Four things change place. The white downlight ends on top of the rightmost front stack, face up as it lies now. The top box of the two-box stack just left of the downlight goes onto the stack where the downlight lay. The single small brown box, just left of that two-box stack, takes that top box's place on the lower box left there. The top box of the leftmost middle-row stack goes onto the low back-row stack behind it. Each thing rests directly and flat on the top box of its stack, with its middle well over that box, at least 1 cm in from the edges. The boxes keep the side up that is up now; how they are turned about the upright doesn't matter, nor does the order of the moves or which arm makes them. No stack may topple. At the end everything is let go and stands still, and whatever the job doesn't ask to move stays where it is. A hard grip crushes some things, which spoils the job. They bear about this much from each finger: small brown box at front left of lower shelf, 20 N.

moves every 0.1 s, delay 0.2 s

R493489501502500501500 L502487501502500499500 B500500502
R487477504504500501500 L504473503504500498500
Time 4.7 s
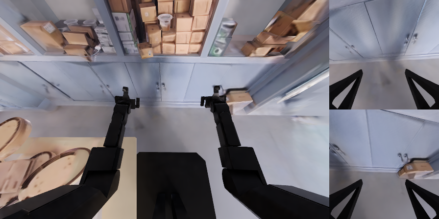C560 R578629349514552584599484493099e579608231 L439631350492552585599516499099e431608232

R475460506508499502500 L507453505508500498500
R466451508510498503500 L509443506510501497500
R464446509512497503500 L510437506512501497500
R466444510512498503500 L510435507512501497500
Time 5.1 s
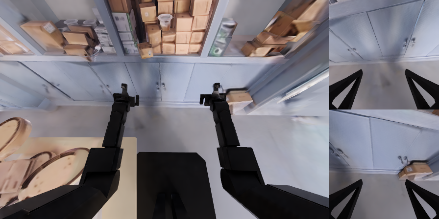C560 R574622349513549586599485493099e576608231 L441622350493549587599515499099e431608233

R467442510512499503500 L510433508512501496500
R465441510512498504500 L510432508512500496500
R465442509512498504500 L510433507512500496500
R467442509512498504500 L510434506512501496500
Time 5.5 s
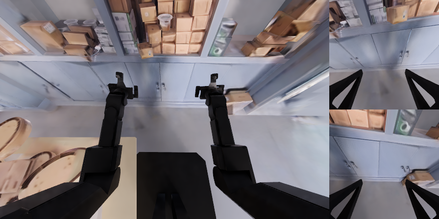C560 R562604352510538592599488494099e570609235 L445600352496539592599512499099e432607235

R466443509511498504500 L509435506512501496500
R467443508511498503500e488495527 L509435505512500496500
R467443507512498504500e491493529 L510435505512500495500
R467444507511497503500 L511435505512501495500
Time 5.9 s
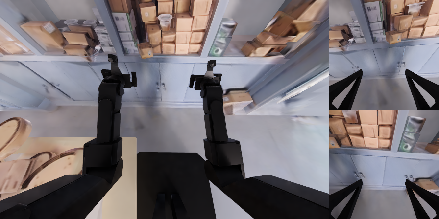C560 R550585355507526596600492495099e563608242 L448578354498527596600510499099e433606243

R468445507511498503500 L511436505512501496500
R465443507511498504500 L510436504512501496500
R466446505511498504500e490486534 L510438503511501496500
R469447505510498504500e496484536 L511439503510501496500
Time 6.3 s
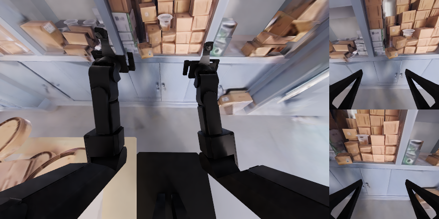C560 R538566358505514599600495496099e559606252 L451556356499514599600505500099e436604254

R474457505508497500500 L511450502509502497500
R485468505507499501500 L511461502507502498500
R492485502503500501500 L507481500503501499500
R492493501e503495509 L506490500
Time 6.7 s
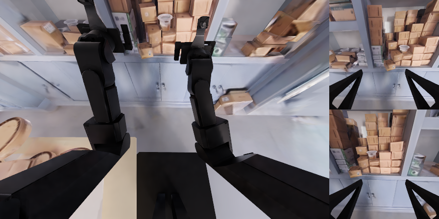C560 R528549360502502600600498498099e555601263 L453536357500503600600502500099e439599266

R497496501e507496507 L504496499
R498497503 L504496499
R504500503 L504497499
R504500503 L503497500
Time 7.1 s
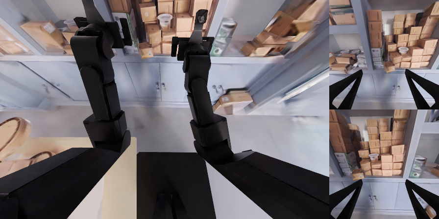C560 R524546360501500600600500499099e554600266 L454533357501501600600502499099e439598268

R503500502 L501497500
R502500502 L500498500
hold
hold
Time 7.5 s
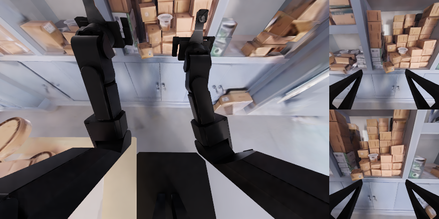C560 R525546360502500600600499498099e555599266 L455533357501501600600501499099e440598268

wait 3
B505500500
B510500500
B515500500
B519500500
B522501500
B523501500
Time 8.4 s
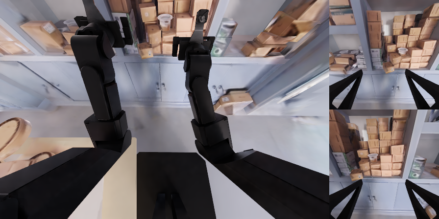C560 R525545361501500600600499499099e556598267 L454532357500501600600501500099e441597268

B523501500
B523501500
B523501500
B523501500
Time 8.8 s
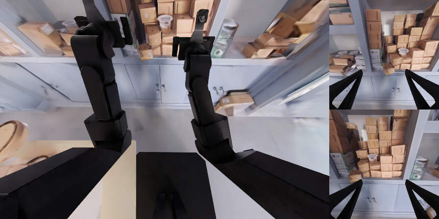C559 R529543361501500600600499499099e560596267 L459529358501501600600501499099e444594269

B523501500
B524501500
B524502500
B524502500
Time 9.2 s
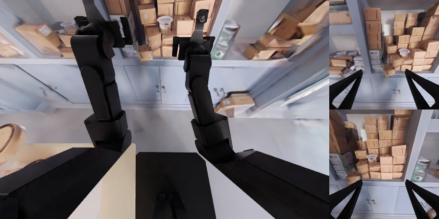C560 R526546363500500600600499500099e558599270 L456532359499501600600501501099e443598270

B524502500
B523502500
B523501500
B523501500
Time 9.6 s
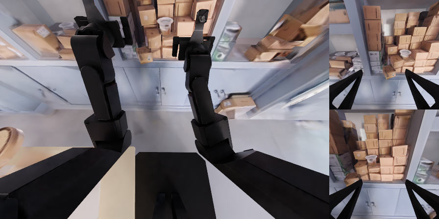C560 R525545360500500600600499500099e557598266 L454531355499501600600501501099e441597266

B523501500
B523501500
B523501500
B523502500
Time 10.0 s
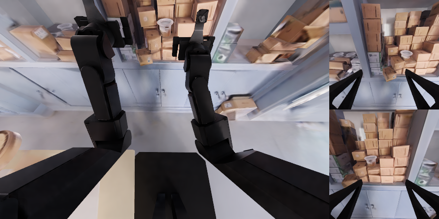C559 R524545360501500600600499499099e555598266 L453531355500501600600501500099e439597266

B523502500
B523502500
B523501500
B523501500
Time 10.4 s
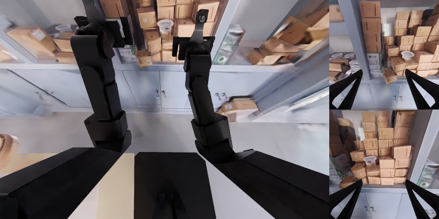C559 R525546362500500600600499500099e557600268 L454533358500501600600501500099e441598269

B523501500
B524501500
B524502500
B524502500
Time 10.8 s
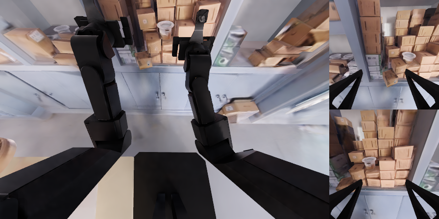C559 R521548364500500600600499500099e553602270 L451535359500501600600501500099e437600271

B524502500
B523501500
B523501500
B518501500
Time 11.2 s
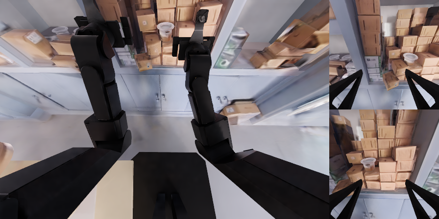C559 R525550361501500600600499499099e556604267 L454537357500501600600501500099e440602268

B513501500
B509501500
B506501500
hold
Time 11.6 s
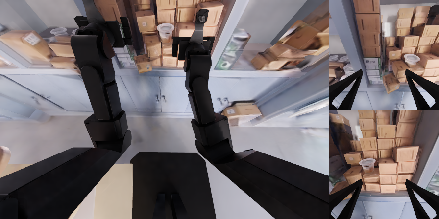C559 R525546362500500600600499500099e556599268 L454532357499501600600501500099e441598268

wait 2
R491504508499500500494
R482508516497500500494
R473512522496499500500e492488520
R466510523496499501500e489485523
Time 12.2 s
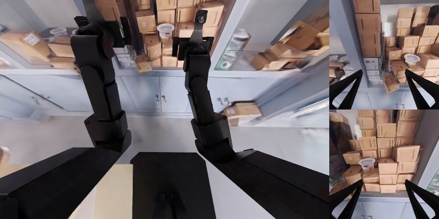C559 R525547362501501600600499499097e556599268 L454532357499501600600501500099e441598268

R466510522496498500500
R470513522495499500500
R466514522494499501500e484483521
R466512522495499501500e488480524
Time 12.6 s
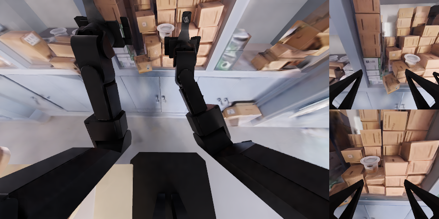C559 R516552372501506600600498499094e554593276 L454532357499501600600501500099e441598268

R471507522497498499500
R479509520497499500500
R480507517497499501500
R483503514497499502500e496483517
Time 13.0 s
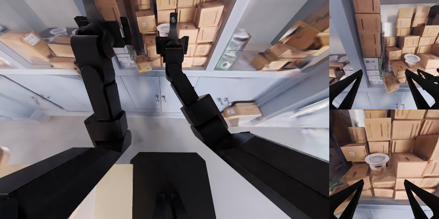C559 R507556381500511599600498500094e550587284 L454532357499501600600501500099e441598268

R488501509e502484516
R491497508501499497500
R500502509
R502503509
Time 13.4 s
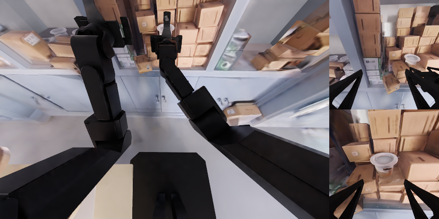C559 R501557386499514599600500501094e548582289 L454532357499501600600501500099e441598268

R502500509e507489510
R501499509e508487512
R502497509502501497500
R501500505
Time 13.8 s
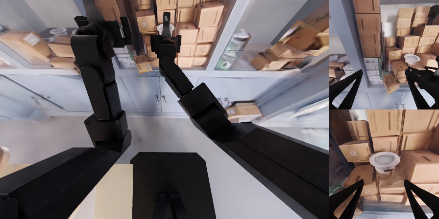C559 R501558389499515599600501501094e549579291 L454532357499501600600501501099e441598268

R498503502
R497500500e502496503
R497499499e502496503
R498497500
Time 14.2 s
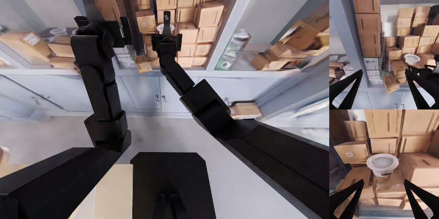C559 R502558391500514599600499500094e550577293 L454532357499501600600501501099e441598268

R501498500
hold
hold
hold
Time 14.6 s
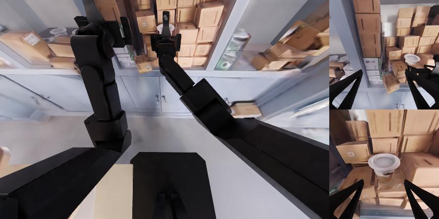C559 R501558391500514599600499500094e551576294 L454532357499501600600501500099e441598268

B509501500
B513500500
B518500500
B521500500
B523500500
B523500500
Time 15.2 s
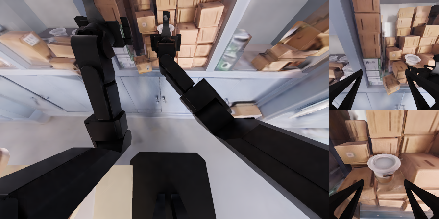C560 R498555391500514599600499501094e549574295 L452530358499501600600501501099e439596269

B523499500
B523499500
B523499500
B523499500
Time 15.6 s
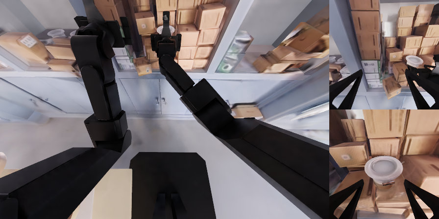C558 R503555393498514599600499502094e555574297 L457530359498501600600501502099e446595270

B523499500
B523499500
B523499500
B523498500
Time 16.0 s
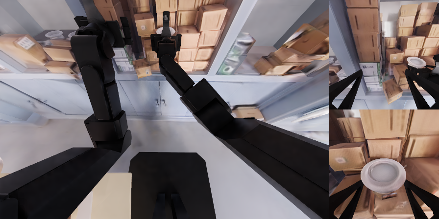C560 R502558391501514599600499500094e552576294 L456532357500501600600501500099e442598268

B518498500
B513499500
B509499500
B506499500
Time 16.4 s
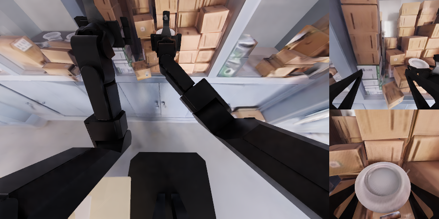C559 R501557390501514599600499499094e550576293 L454532356500501600600501500099e440597267

hold
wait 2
R500501500499500500495
R500501500499500500495
R500500500500500500492
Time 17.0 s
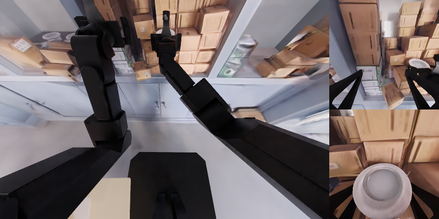C559 R501557389501514599600499499093e550576293 L454532356500501600600501500099e440597267

R500500500500500500492
R500500500500500500492
R500500500500500500492
R500500500500500500492
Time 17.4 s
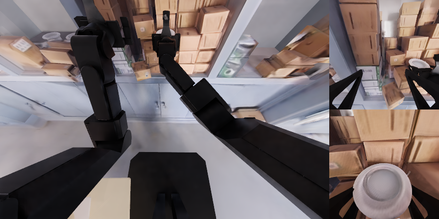C559 R501557389501514599600499499081e550576293 L454532356500501600600501500099e440597267

R500500500500500500492
R500500500500500500492
R500500500500500500495
R500500500500500500495
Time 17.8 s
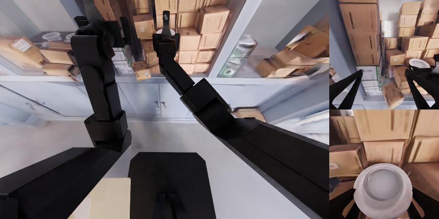C559 R501557389501514599600499499076e550575293 L454532356500501600600501500099e440597267

R499489499500500500506
R499478498
R501462495
R503448492503500501500
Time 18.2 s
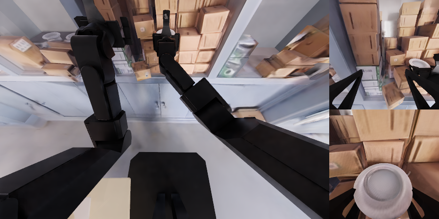C559 R501557389501515599600499499076e550575293 L454532356500501600600501500099e440597267

R513440488504502501500e517473518
R521439485504504501500e523472518
R531441488505504499500
R535445490505504500500
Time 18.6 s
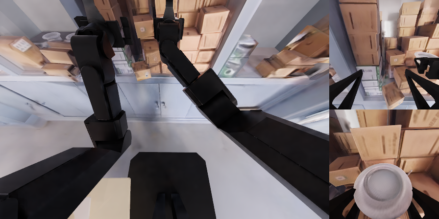C559 R505542386505518598600500495076e554568298 L454532356500501600600501500099e440597267

R539450495504504500500
R544451500503504501500
R543460503503504501500
R539469502503502501500
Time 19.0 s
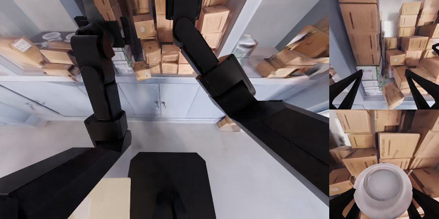C559 R519525384511516598599498489076e564560302 L454532356500501600600501500099e440597267

R531480501501501501500
R533486502
R533488503
R532491502
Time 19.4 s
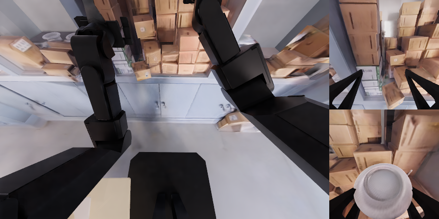C559 R534517385514516598599498486076e574555303 L454532356500501600600501500099e440597267

R520494500
R512499499
R509502500
R514505500
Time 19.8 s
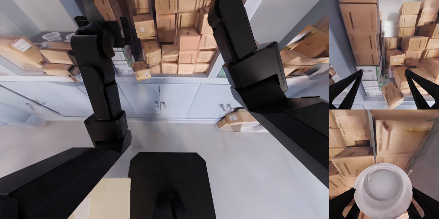C559 R544515387516515598599499484076e581554301 L454532356500501600600501500099e440597267

R514505500
R507501499
R501502499
R499505498
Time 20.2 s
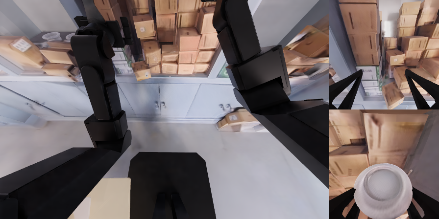C559 R548516387515515598599499485076e584555299 L454532356500501600600501500099e440597267

R499508498
R500509499
R500507499
R500504498
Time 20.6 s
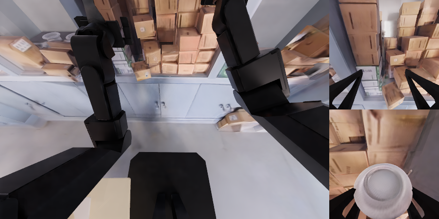C559 R549518387515515598599498485076e585557298 L454532356500501600600501500099e440597267

R500502498
R501502499
hold
R501501499
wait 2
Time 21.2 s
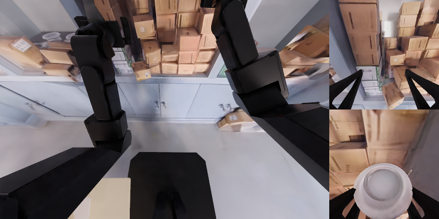C559 R549519387514514598599499486076e585558298 L454532356500501600600501500099e440597267

hold
R500501500500500500515
R500501500500500500515
R500501500500500500511
hold
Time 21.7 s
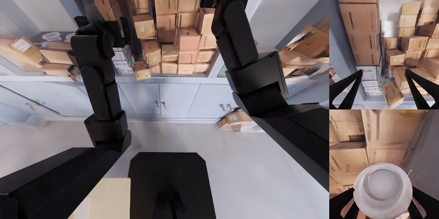C559 R549520387514514598599499486084e585558298 L454532356500501600600501500099e440597267

hold
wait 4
R498499489
R497499478
R495499467 L510506503498498499500
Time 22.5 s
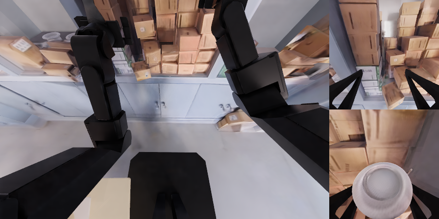C559 R549520386514515598599499486090e585559297 L454532356500501600600501500099e441597267

R492501463 L520512507496495499500
R491500476 L524510506497499499500
R494501477502498499500 L528514508495499499500
R500505472502499499500 L526518509494494499500e516498506
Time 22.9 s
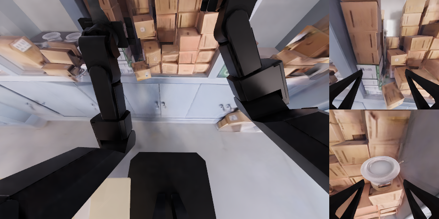C559 R548520375515514598599500485090e587562295 L457533357495502600600500505099e445598268

R499507469502498499500 L537520512493496498500e518496508
R499508467502497499500 L539520513493497502500
R501506464503496499500 L534518513493495500500
R503509461503496499500 L537517513493496499500e519492513
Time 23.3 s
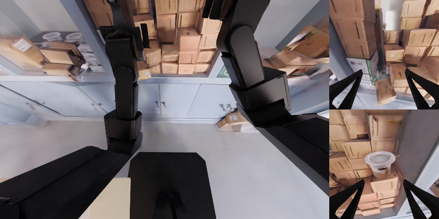C559 R549521365514513598599500486090e591566291 L466540359486509599599499514099e453597269

R501506474502498499500e505515485 L526511509496499499500e499491514
R500505475502498499500e503515486 L517506515498499503500
R502506470503497501500 L507509520497496502500
R501508462503496501500 L513513526495495502500e499484522
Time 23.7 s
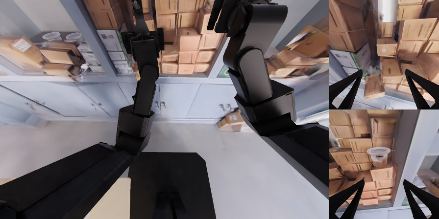C559 R551524353511509599599499489090e596571284 L477545363482517597598497519099e460595273

R504505474 L513508517496498501500e492486520
R503503475503498500500 L507501519499501504500
R504505470503498500500 L492502523
R506510462502498499500 L489504529498498502500e483483519
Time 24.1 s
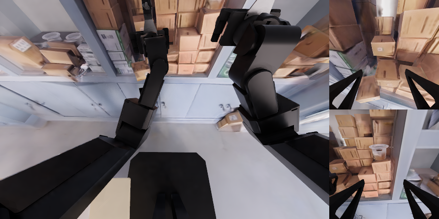C559 R551527343507507600600500493090e599576277 L482548370478520595597498523099e460590279

R503504475e504513482 L490503519498498501500e481485517
R501504477502498500500e502514482 L488499519500498504500
R503505476502498502500 L494502518
R501506473502497501500 L493502520
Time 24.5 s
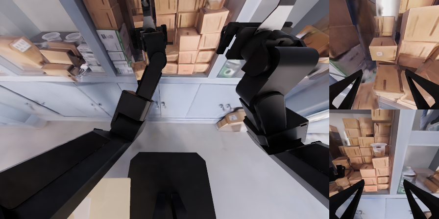C559 R553529332505504600600499495090e602580269 L479548378476521595597498524099e456586285

R503503478 L491499517e486486513
R503502483 L491500514e484487512
R501503487501499500500 L489498513500499504500
R501503489 L494500511
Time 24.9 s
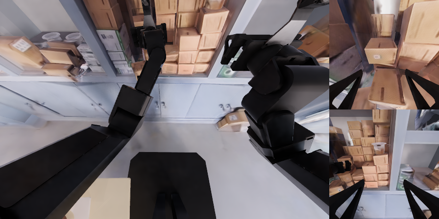C559 R554531323503502600600500497090e604583263 L479549383477521595597498524099e454582288

R501503490e501507489 L495501509
R501502491501499500500e499507489 L494500509
R501502492 L493500509e490491507
R500502492 L493499509e488490508
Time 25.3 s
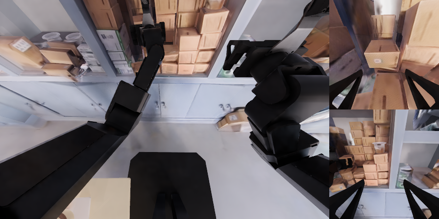C559 R555532319502501600600499498090e605585259 L478549387477521595597499524099e452580290

R500501493 L492497508501499503500
R500500495 L494499505
L496501503
L496500502
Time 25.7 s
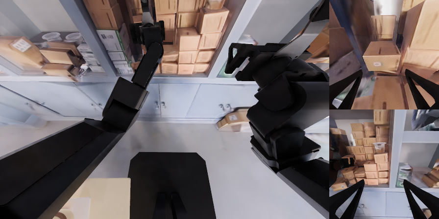C559 R555532317501501600600500499090e605586257 L477548389477521595597499524099e450578292

L496500502
L496500502
L496499502
L496499501
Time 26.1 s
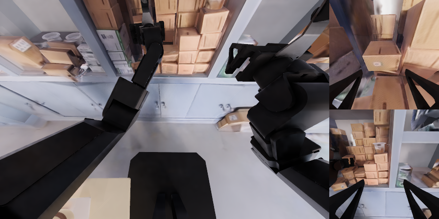C559 R555532316501500600600500499090e605586256 L477549389477521595597499524099e450578292

L497499501
hold
hold
hold
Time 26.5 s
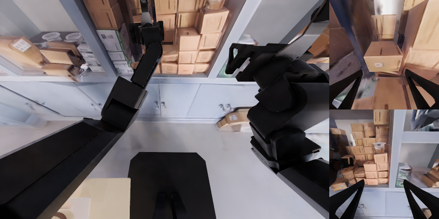C559 R555532316501500600600500499090e605586257 L476548390476521595597500524099e449577293

B508501500
B513502500
B517503500
B520505500
B521505500
B522506500
B522506500
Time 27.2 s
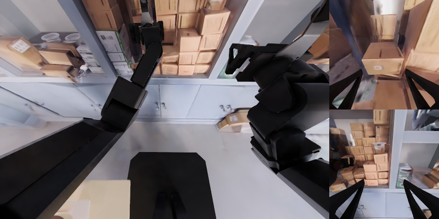C560 R560536321501500600600500499090e610590261 L480552394476521595597500525099e453580297

B522506500
B522506500
B522506500
B522506500
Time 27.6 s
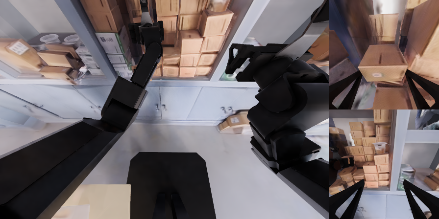C559 R556530324501500600600500499090e606584264 L476546398476521595597500524099e450575300

B517504500
B513503500
B508502500
B505501500
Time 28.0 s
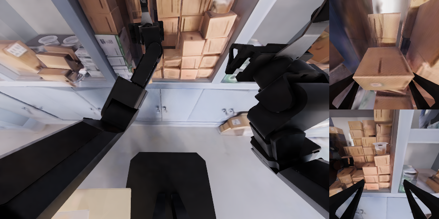C559 R561530318502500600600500498090e610584258 L482546393477521595597500523099e454575295

hold
hold
L500500500500500500495
L500500500500500500495
L500500500500500500492
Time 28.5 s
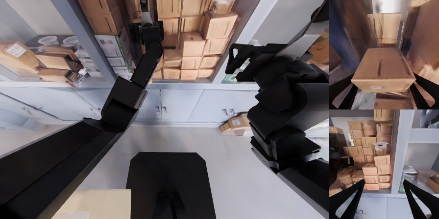C559 R561530318502500600600500498090e610584258 L482546393477521595597500523099e454574295

L500500500500500500492
L500500500500500500492
L500500500500500500492
L500500500500500500492
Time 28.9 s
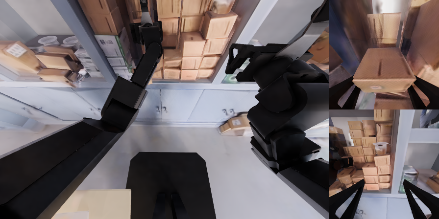C559 R561530318502500600600500498090e610584258 L482546393477521595597500523087e454574295

L500500500500500500492
L500500500500500500492
L501500500500500500495
L500500500500500500495
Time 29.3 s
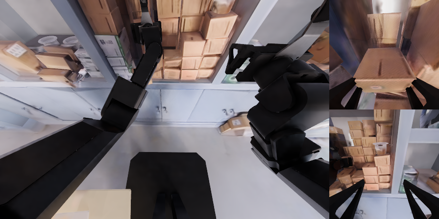C559 R561530318502500600600500498090e610584258 L482546393477521595597501523081e454574295

L500490499500500500506
L499479498
L498462497501506500500
L496447496503511500500
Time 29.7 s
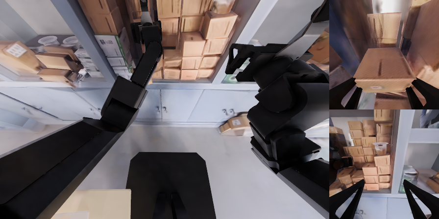C559 R561530318502500600600500498090e610584258 L482545393477523595597500523081e453573296

L492434496505509499500
L493431496505507499500
L495432499504503498500
L494434500504499499500
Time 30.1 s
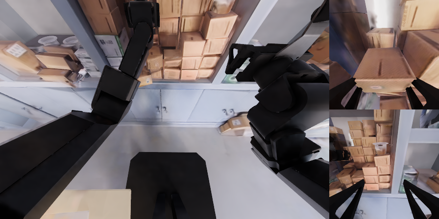C559 R561530318502500600600500498090e610584258 L482530392489524596599502511081e448566301

L494445514504499499500
L493457527
L490483536
L493497538498500498500
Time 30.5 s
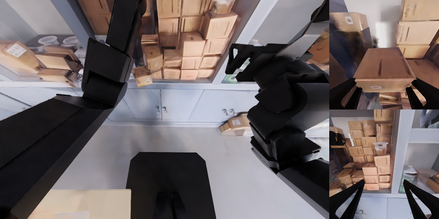C559 R561530318502500600600500498090e610584258 L480507395490519598600502509081e447552308

L498505530497501498500
L497505528
L497500527500502498500
L498497523
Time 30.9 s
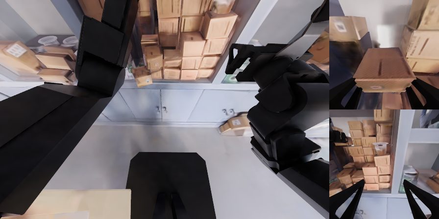C559 R561530318502500600600500498090e610584258 L477506408490521597600502510081e448544311

L498500518
L502502515
L504502513
L504500511
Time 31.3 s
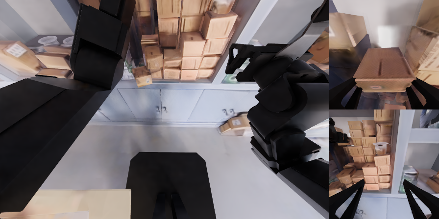C559 R561530318502500600600500498090e610584258 L474506417491521597600502509081e449539313

L505497507
L506499502
L508501500
L508503500
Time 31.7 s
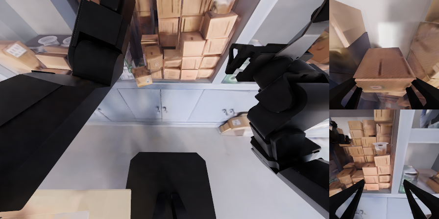C559 R561530318502500600600500498090e610584258 L473508421490522597600502509081e450536314

L508507500e500504499
L508508499e499504499
L505505499
L504504499
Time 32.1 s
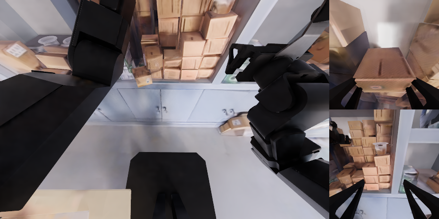C559 R561530318502500600600500498090e610584258 L474508422492521597600500508081e450536314

L503502499
L503501499
L503502499
L503501499
L503500499
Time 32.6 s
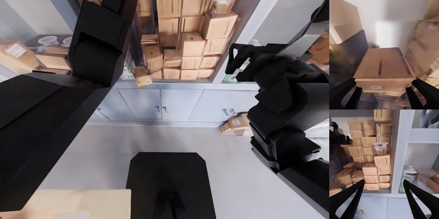C559 R561530318502500600600500498090e610584258 L474509421492521597600500508082e450536314

L502499499
L502500499
hold
hold
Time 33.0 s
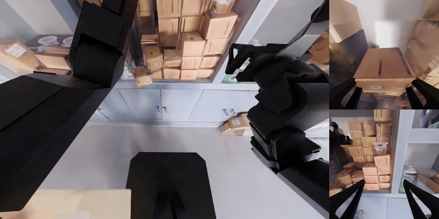C559 R561530318502500600600500498090e610584258 L475509421492521598600500508082e450537313

hold
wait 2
L500499500500501500514
L500500500500501500511
L500500500500500500507
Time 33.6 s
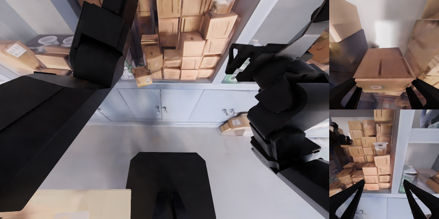C559 R561530318502500600600500498090e610584258 L475510421492521598600500508083e450537313

L499502501
L499502501
L499502501
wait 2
L500500489
L501498478
L504495467
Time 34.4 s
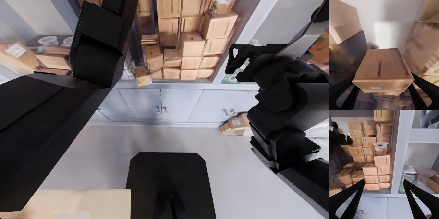C559 R561530318502500600600500498090e610584258 L475509421493521597600500507092e449538313

L504493463
L503492475503501501500
L505494475503500501500
L504498469
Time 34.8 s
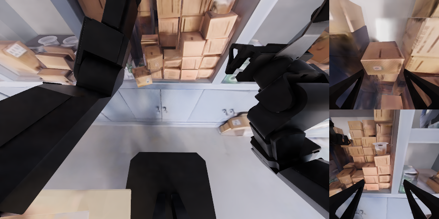C559 R561530318502500600600500498090e610584258 L477510410493522597600500507092e447545311

L508500464
L507505464
L504509464
L502515464
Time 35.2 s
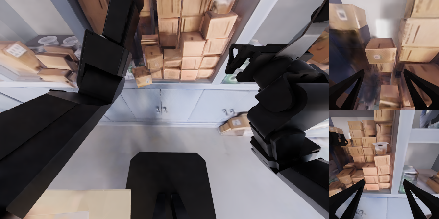C559 R561530318502500600600500498090e610584258 L479510398492522597600500508092e446551308

L501510476
L501510476
L500513472501501500500
L501520465
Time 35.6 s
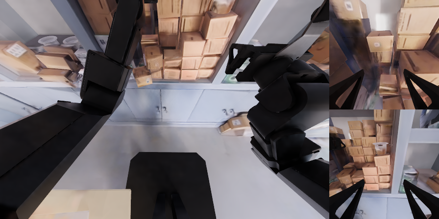C559 R561530318502500600600500498090e610584258 L480515387492522597600500508092e443559304

L499517476
L501513476e498521485
L501515472501501500500e498524482
L503522467501503499500
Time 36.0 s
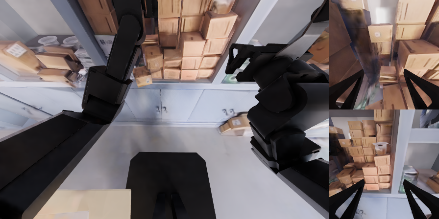C559 R561530318502500600600500498090e610584258 L480522377493522597600500507092e441567299

L501517477
L500516479501501500495
L501520477501501500495
L503529472
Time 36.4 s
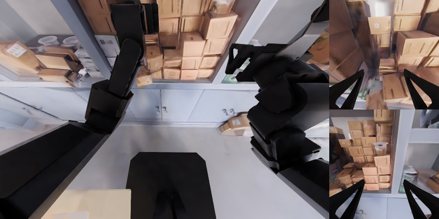C559 R561530318502500600600500498090e610584258 L482529368495521598600500505092e441576292

L502523480
L504519483500502501500
L504522482e502521475
L505533478e504527467
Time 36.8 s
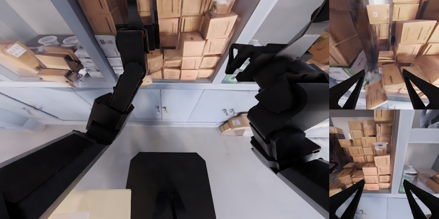C559 R561530318502500600600500498090e610584258 L483538360497522598600500503087e440583284

L506529484
L510521487
L514520488
L517535485
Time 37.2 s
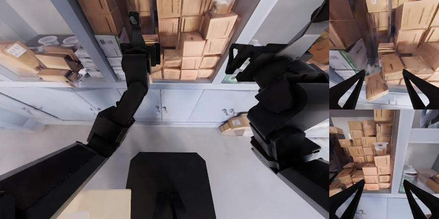C559 R561530318502500600600500498090e610584258 L483548354496522598600502504087e440591275

L513530489
L511525494
L511522498501499499500
L513528497
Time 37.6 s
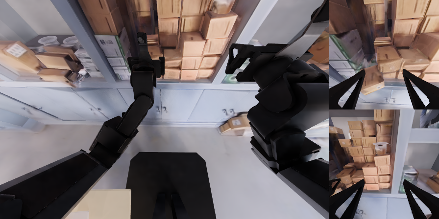C559 R561530318502500600600500498090e610584258 L487557350497520598600501503087e442595267

L513529497497500500500
L508518499
L506509504
L503505507e508501500
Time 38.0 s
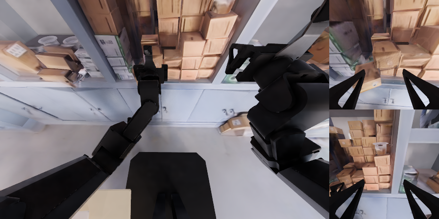C559 R561530318502500600600500498090e610584258 L490565349496519598600501504087e444598263

L502503509e508500502
L501501509
L497500510
L497500510
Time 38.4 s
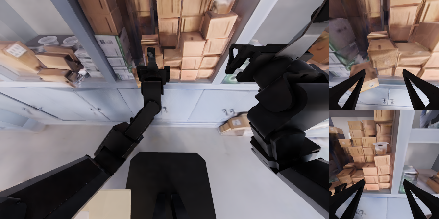C559 R561530318502500600600500498090e610584258 L492567351497520598600502503087e445598263

L497497512
L498496509
L498496506
L499496503
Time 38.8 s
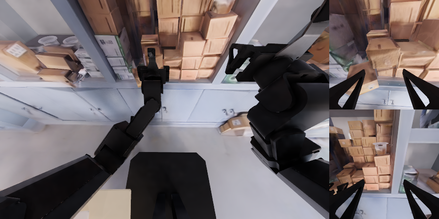C559 R561530318502500600600500498090e610584258 L492569354497521598600502503087e445598264

L499496503
L499495503
L499496503
L499497502
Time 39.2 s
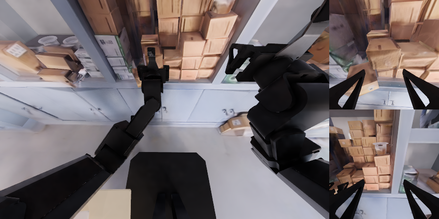C559 R561530318502500600600500498090e610584258 L492568354497521598600501503087e446598264

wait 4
B509501500
B513502501
B518502500
B521503500
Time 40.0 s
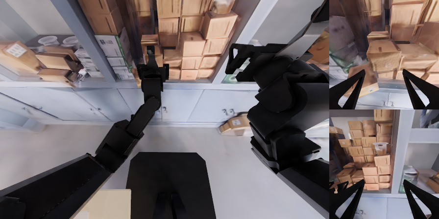C559 R561530318502500600600500498090e610584258 L492568355496520598600501504087e446598265

B522503500
B523503500
B523503500
B523503500
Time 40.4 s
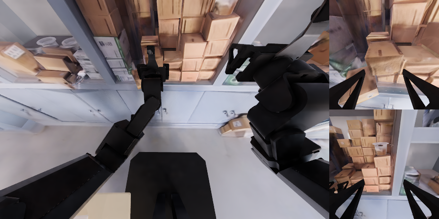C560 R560530316501500600600500499090e610585256 L491568351495520598600501505087e447598260

B523503500
B522503500
B522503500
B522502500
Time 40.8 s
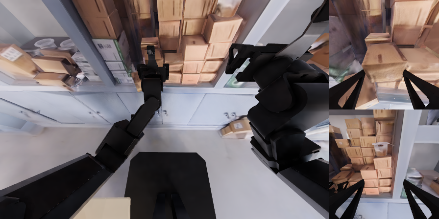C559 R557532319500500600600500500090e607587260 L487570355494520598600501506087e443600264

B522502500
B518502500
B513502500
B509501500
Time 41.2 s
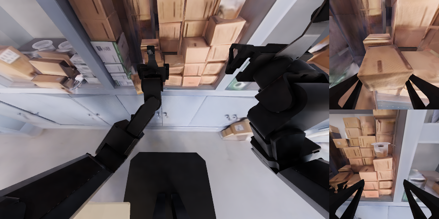C559 R556530318501500600600500499090e606584258 L487568353495520598600501505087e443598262

B506501500
hold
hold
hold
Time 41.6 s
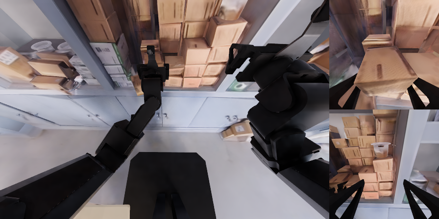C560 R555531316501500600600500499090e605585256 L486569352495520598600501505087e441599261

L500501500500499500495
L500501500500499500495
L500501499499500500492
L499500499500500500492
L498499500500499500492
L498499500500499500492
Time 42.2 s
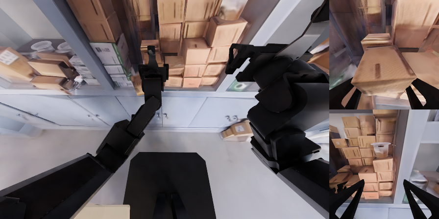C560 R555531316501500600600500499090e605585256 L486569352495521598600500505079e442599261

L499499500500500500492
L499499500500500500492
L499499500500500500495
L499500500500500500506
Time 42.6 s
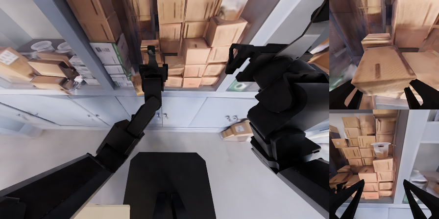C560 R555531316501500600600500499090e605585256 L486569352495521598600501505075e442599261

L499489498
L499478497
L500462493502502500500
L502449489504504499500
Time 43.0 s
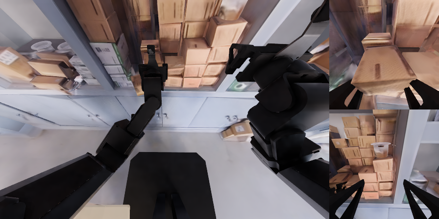C560 R555531316501500600600500499090e605585256 L486569351494524597600501505075e442598262

L515450488505505499500
L528459489505505499500
L542478494502505499500
L547490496502506499500
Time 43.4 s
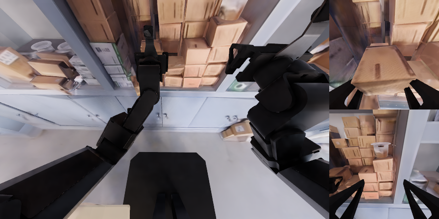C560 R555531316501500600600500499090e605585256 L487555348497523597600501503075e443595268

L542498499501505500500
L525502500
L521500499e506493510
L521499499e503492512
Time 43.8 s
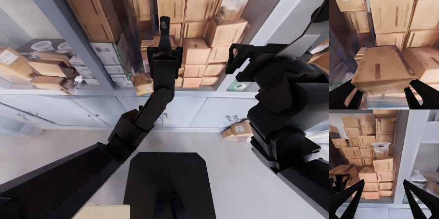C560 R555531316501500600600500499090e605585256 L499551347501521598600500499075e452594272

L523498500502503502500
L518502500501503502500
L516502498
L513502498
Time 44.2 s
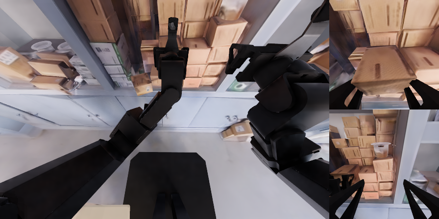C560 R555531316501500600600500499090e605585256 L505552348502521598600500498075e454592275

L510505498e496495507
L509507498e493495507
L508507499501502502500
L502507501
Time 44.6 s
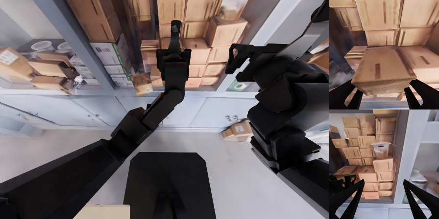C560 R555531316501500600600500499090e605585256 L508553347503521598600498497074e455592275

L502507500
L503506498e494498503
L503505498e494497503
L503503499500502503500
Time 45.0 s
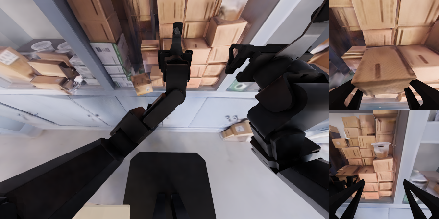C560 R555531316501500600600500499090e605585256 L508554348503520598600498497074e454591276

L503499499
L502500499
L502500499
hold
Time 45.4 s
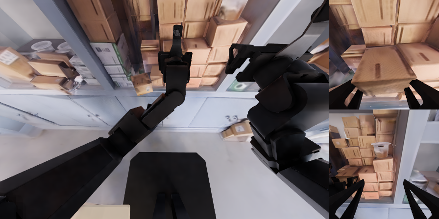C560 R555531316501500600600500499090e605585256 L509555348504521598600499496074e453591276

hold
hold
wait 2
L500500500500500500514
L500500500500500500511
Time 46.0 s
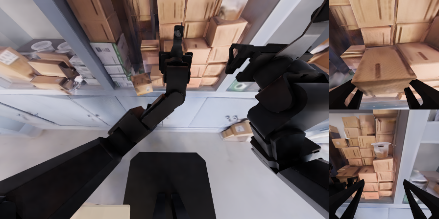C560 R555531316501500600600500499090e605585256 L509555348504521598600500496074e453591277

L500501500500500500507
L500502499
L500502499
L500502499
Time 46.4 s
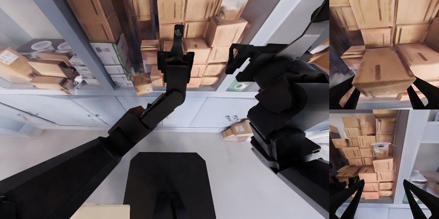C560 R555531316501500600600500499090e605585256 L509554348504520598600500496085e453591277

L500502500
L500502500
L499502490
L499500480
L498500469500499499514
L497503463500499499514
L491509465499496498509
L484514469499492498500
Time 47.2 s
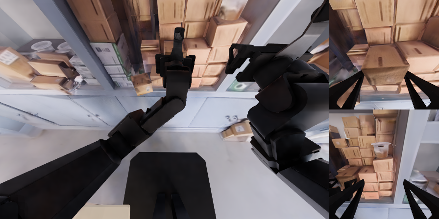C560 R555531316501500600600500499090e605585256 L508554342502520598600502497090e453592275

L483516475498491498500
L483520477498492499500
L481520479499491499500e506519459
L480523480499491499500e506518456
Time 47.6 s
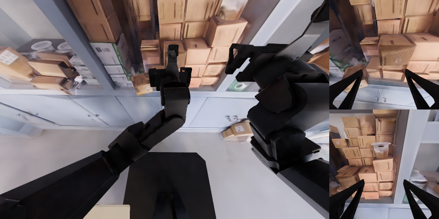C560 R555531316501500600600500499090e605585256 L501560329491521597600501509098e453599263

L476529485497490497500
L475525491499491497500
L474525495500491500500
L472532496498491501500
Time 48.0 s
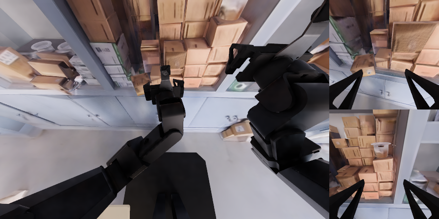C560 R555531316501500600600500499090e605585256 L494568322482521596598500519098e452605249

L473536498498491501500
L474534499498492501500
L476531501497494502500
L478525504498494501500
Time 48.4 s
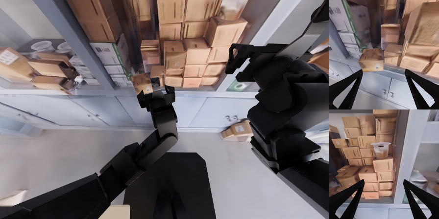C560 R555531316501500600600500499090e605585256 L485578321472520594596498529098e447606243

L480519505499495501500
L484517504499496501500
L487511503500496502500
L491507506
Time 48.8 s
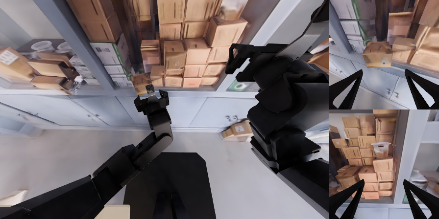C560 R555531316501500600600500499090e605585256 L479586322467522592594499534098e442606242

L493504508
L492501509
L492498510
L492497511
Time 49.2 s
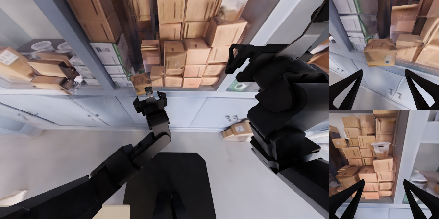C560 R555531316501500600600500499090e605585256 L477590323466523591594500535098e440606242

L491498511
L491498509
L493498506
L494499504
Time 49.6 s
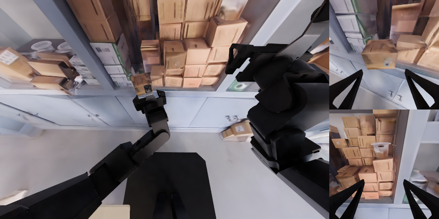C560 R555531316501500600600500499090e605585256 L476590326466523591594500535098e439605244

L494499504
L494499504
L495498504
L496498503
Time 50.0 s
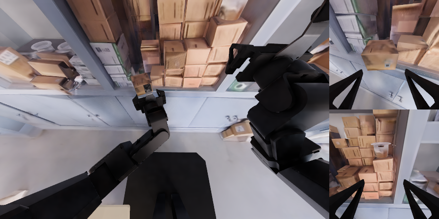C560 R555531316501500600600500499090e605585256 L476590326466522591594500535098e438605245

L498499501
hold
hold
B507503500
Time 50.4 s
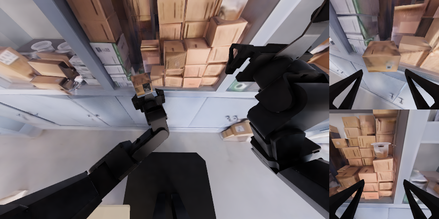C560 R555531316501500600600500499090e605585256 L475589327465522591593500536098e438605245

B511506500
B515508500
B518510500
B520510500
B520510500
B520510500
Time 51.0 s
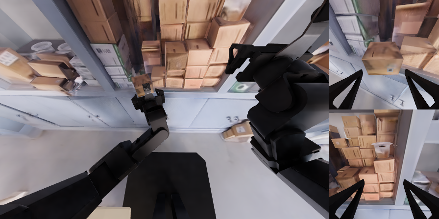C560 R555531316501500600600500499090e605585256 L474589327464522591593500536098e438605245

B520510500
B520510500
B520511500
B516508500
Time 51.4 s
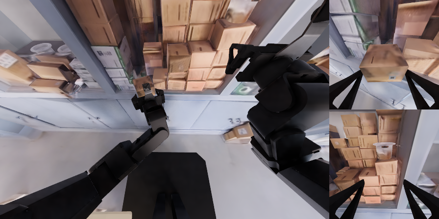C560 R557531323501500600600500499090e607585263 L476590335465522591593500536098e440605253

B512506500
B508503500
B505502500
hold
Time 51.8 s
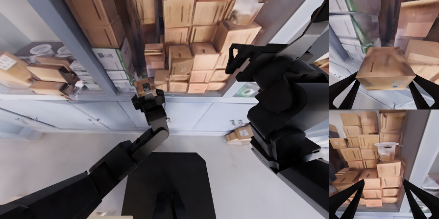C559 R554532317501500600600500499090e605586257 L474591328464522591593500536098e438606246

hold
L500500500500500500495
L500500500500500499495
L500500500500500499495
L501500500499500500495
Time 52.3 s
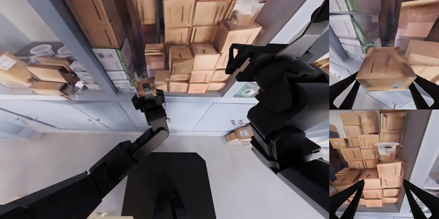C559 R554532317501500600600500499090e605586257 L474591328464522591593500536095e438606246

L501499500500500500495
L500499500500500500495
L500500500500500500495
L500500500500500500495
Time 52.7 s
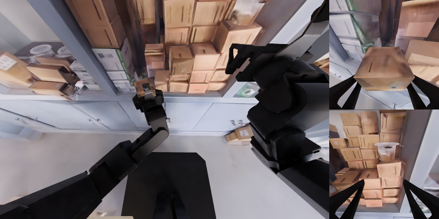C559 R554532317501500600600500499090e605586257 L474591328464522591593500537088e438606246

hold
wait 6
L502491497
L504482495
L503471494501504498500
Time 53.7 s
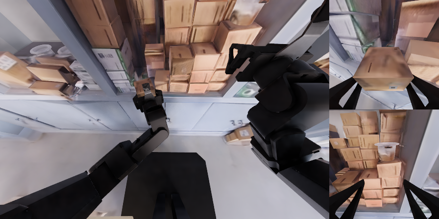C559 R554532317501500600600500499090e605586257 L474590328464522591593501537086e438606246

L504462494501508497500
L499455495502512497500
L493449498505513499500
L497455503505513499500e477489517
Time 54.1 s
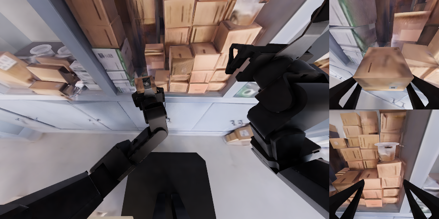C559 R554532317501500600600500499090e605586257 L476582326471526592596502529086e437605247

L507465506504513499500e487490517
L517481512503512499500
L523489517503512499500
L524497518501510501500
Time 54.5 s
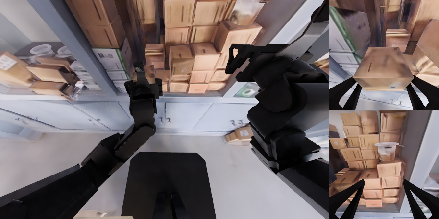C559 R554532317501500600600500499090e605586257 L478569328489524596599500511086e431602253

L524503515500509503500
L521503512500507502500
L514502506500505501500
L512503505501504501500
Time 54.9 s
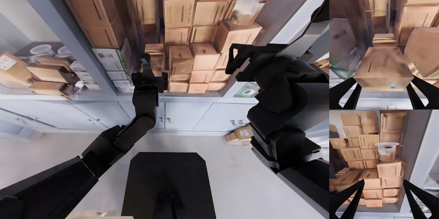C559 R554532317501500600600500499090e605586257 L485568335501523597600499499086e430599260

L512505505501504501500
L512506505500504501500
L510504504500503501500
L508504502
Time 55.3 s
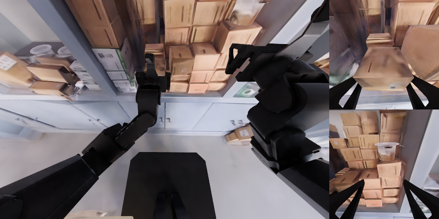C559 R554532317501500600600500499090e605586257 L488569337505522597600499495086e430598261

L507506502
L506508502
L506509501
L506507499e503503495
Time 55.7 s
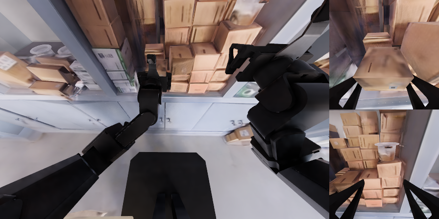C559 R554532317501500600600500499090e605586257 L489570339506522597600499494086e430598262

L506506497
L505503497
L505504497
L505503497
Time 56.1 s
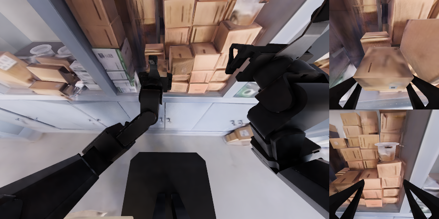C559 R554532317501500600600500499090e605586257 L490571340507522597600501493086e431598262

L505503497
L504503498
L502502499
hold
hold
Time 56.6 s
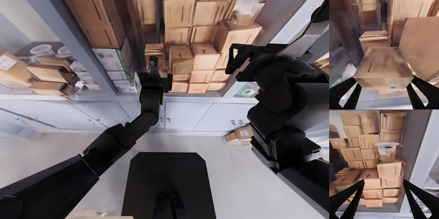C559 R554532317501500600600500499090e605586257 L491572339507522597600500493086e431598261

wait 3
L500500500500500500510
L500501500500500500510
L500501500500500500507
hold
L499501488
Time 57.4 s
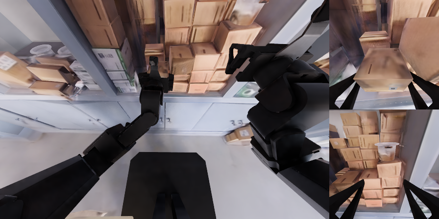C559 R554532317501500600600500499090e605586257 L491572339507521597600500493094e431599261

L498500477
L500497465
L500494460501501500500
L500495471
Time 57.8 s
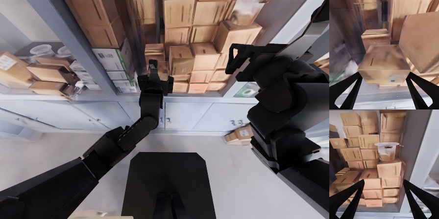C559 R554532317501500600600500499090e605586257 L490573334506523597600501494094e431600258

L500495473502500499500
L498493473503497499500
L501495470e509510475
L503496475501500498500
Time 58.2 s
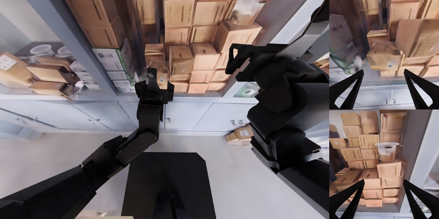C559 R554532317501500600600500499090e605586257 L489571323504520598600502496094e432603251

L501493482502499499500
L501495486
L502496488501500499500
L502496488
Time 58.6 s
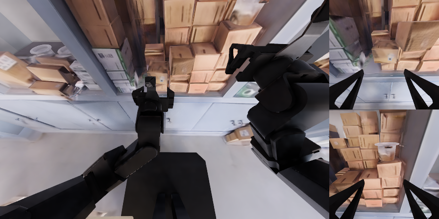C559 R554532317501500600600500499090e605586257 L489570315501519598600501498094e434606243

L502497489501500499500
L502495490
L501497490
L501495490501500499500
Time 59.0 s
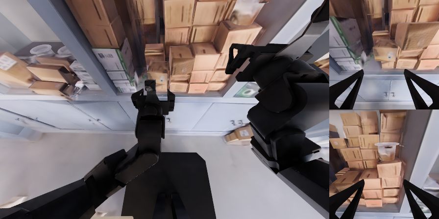C559 R554532317501500600600500499090e605586257 L489570312500518598600501500094e435607240

L501497493
L502498496
L502497498
L501498498
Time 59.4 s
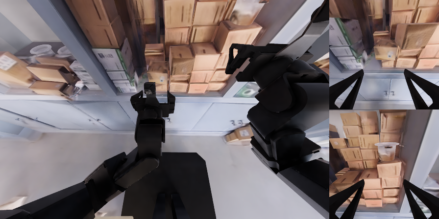C559 R554532317501500600600500499090e605586257 L489569309499518598600501500094e436607238

L502498498
L501498498
L500498499
hold
hold
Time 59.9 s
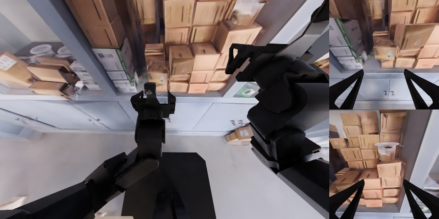C559 R554532317501500600600500499090e605586257 L489569309500518598600500500094e436607238

hold
hold
hold
hold
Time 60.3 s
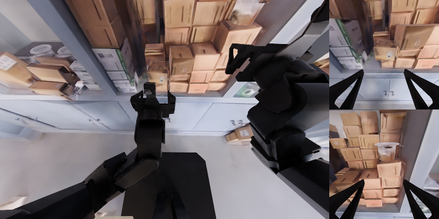C559 R554532317501500600600500499090e605586257 L489568309500517598600500500094e436607238

hold
hold
hold
hold
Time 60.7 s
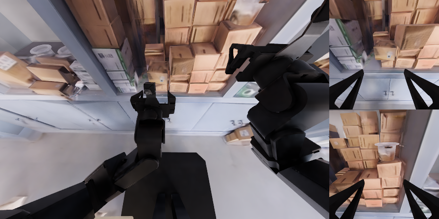C559 R554532317501500600600500499090e605586257 L489568309500517598600500500094e436607238

hold
hold
hold
hold
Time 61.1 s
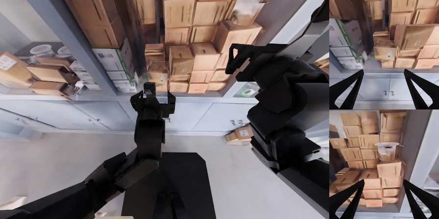C559 R554532317501500600600500499090e605586257 L489568309500517598600500500094e436607238

done
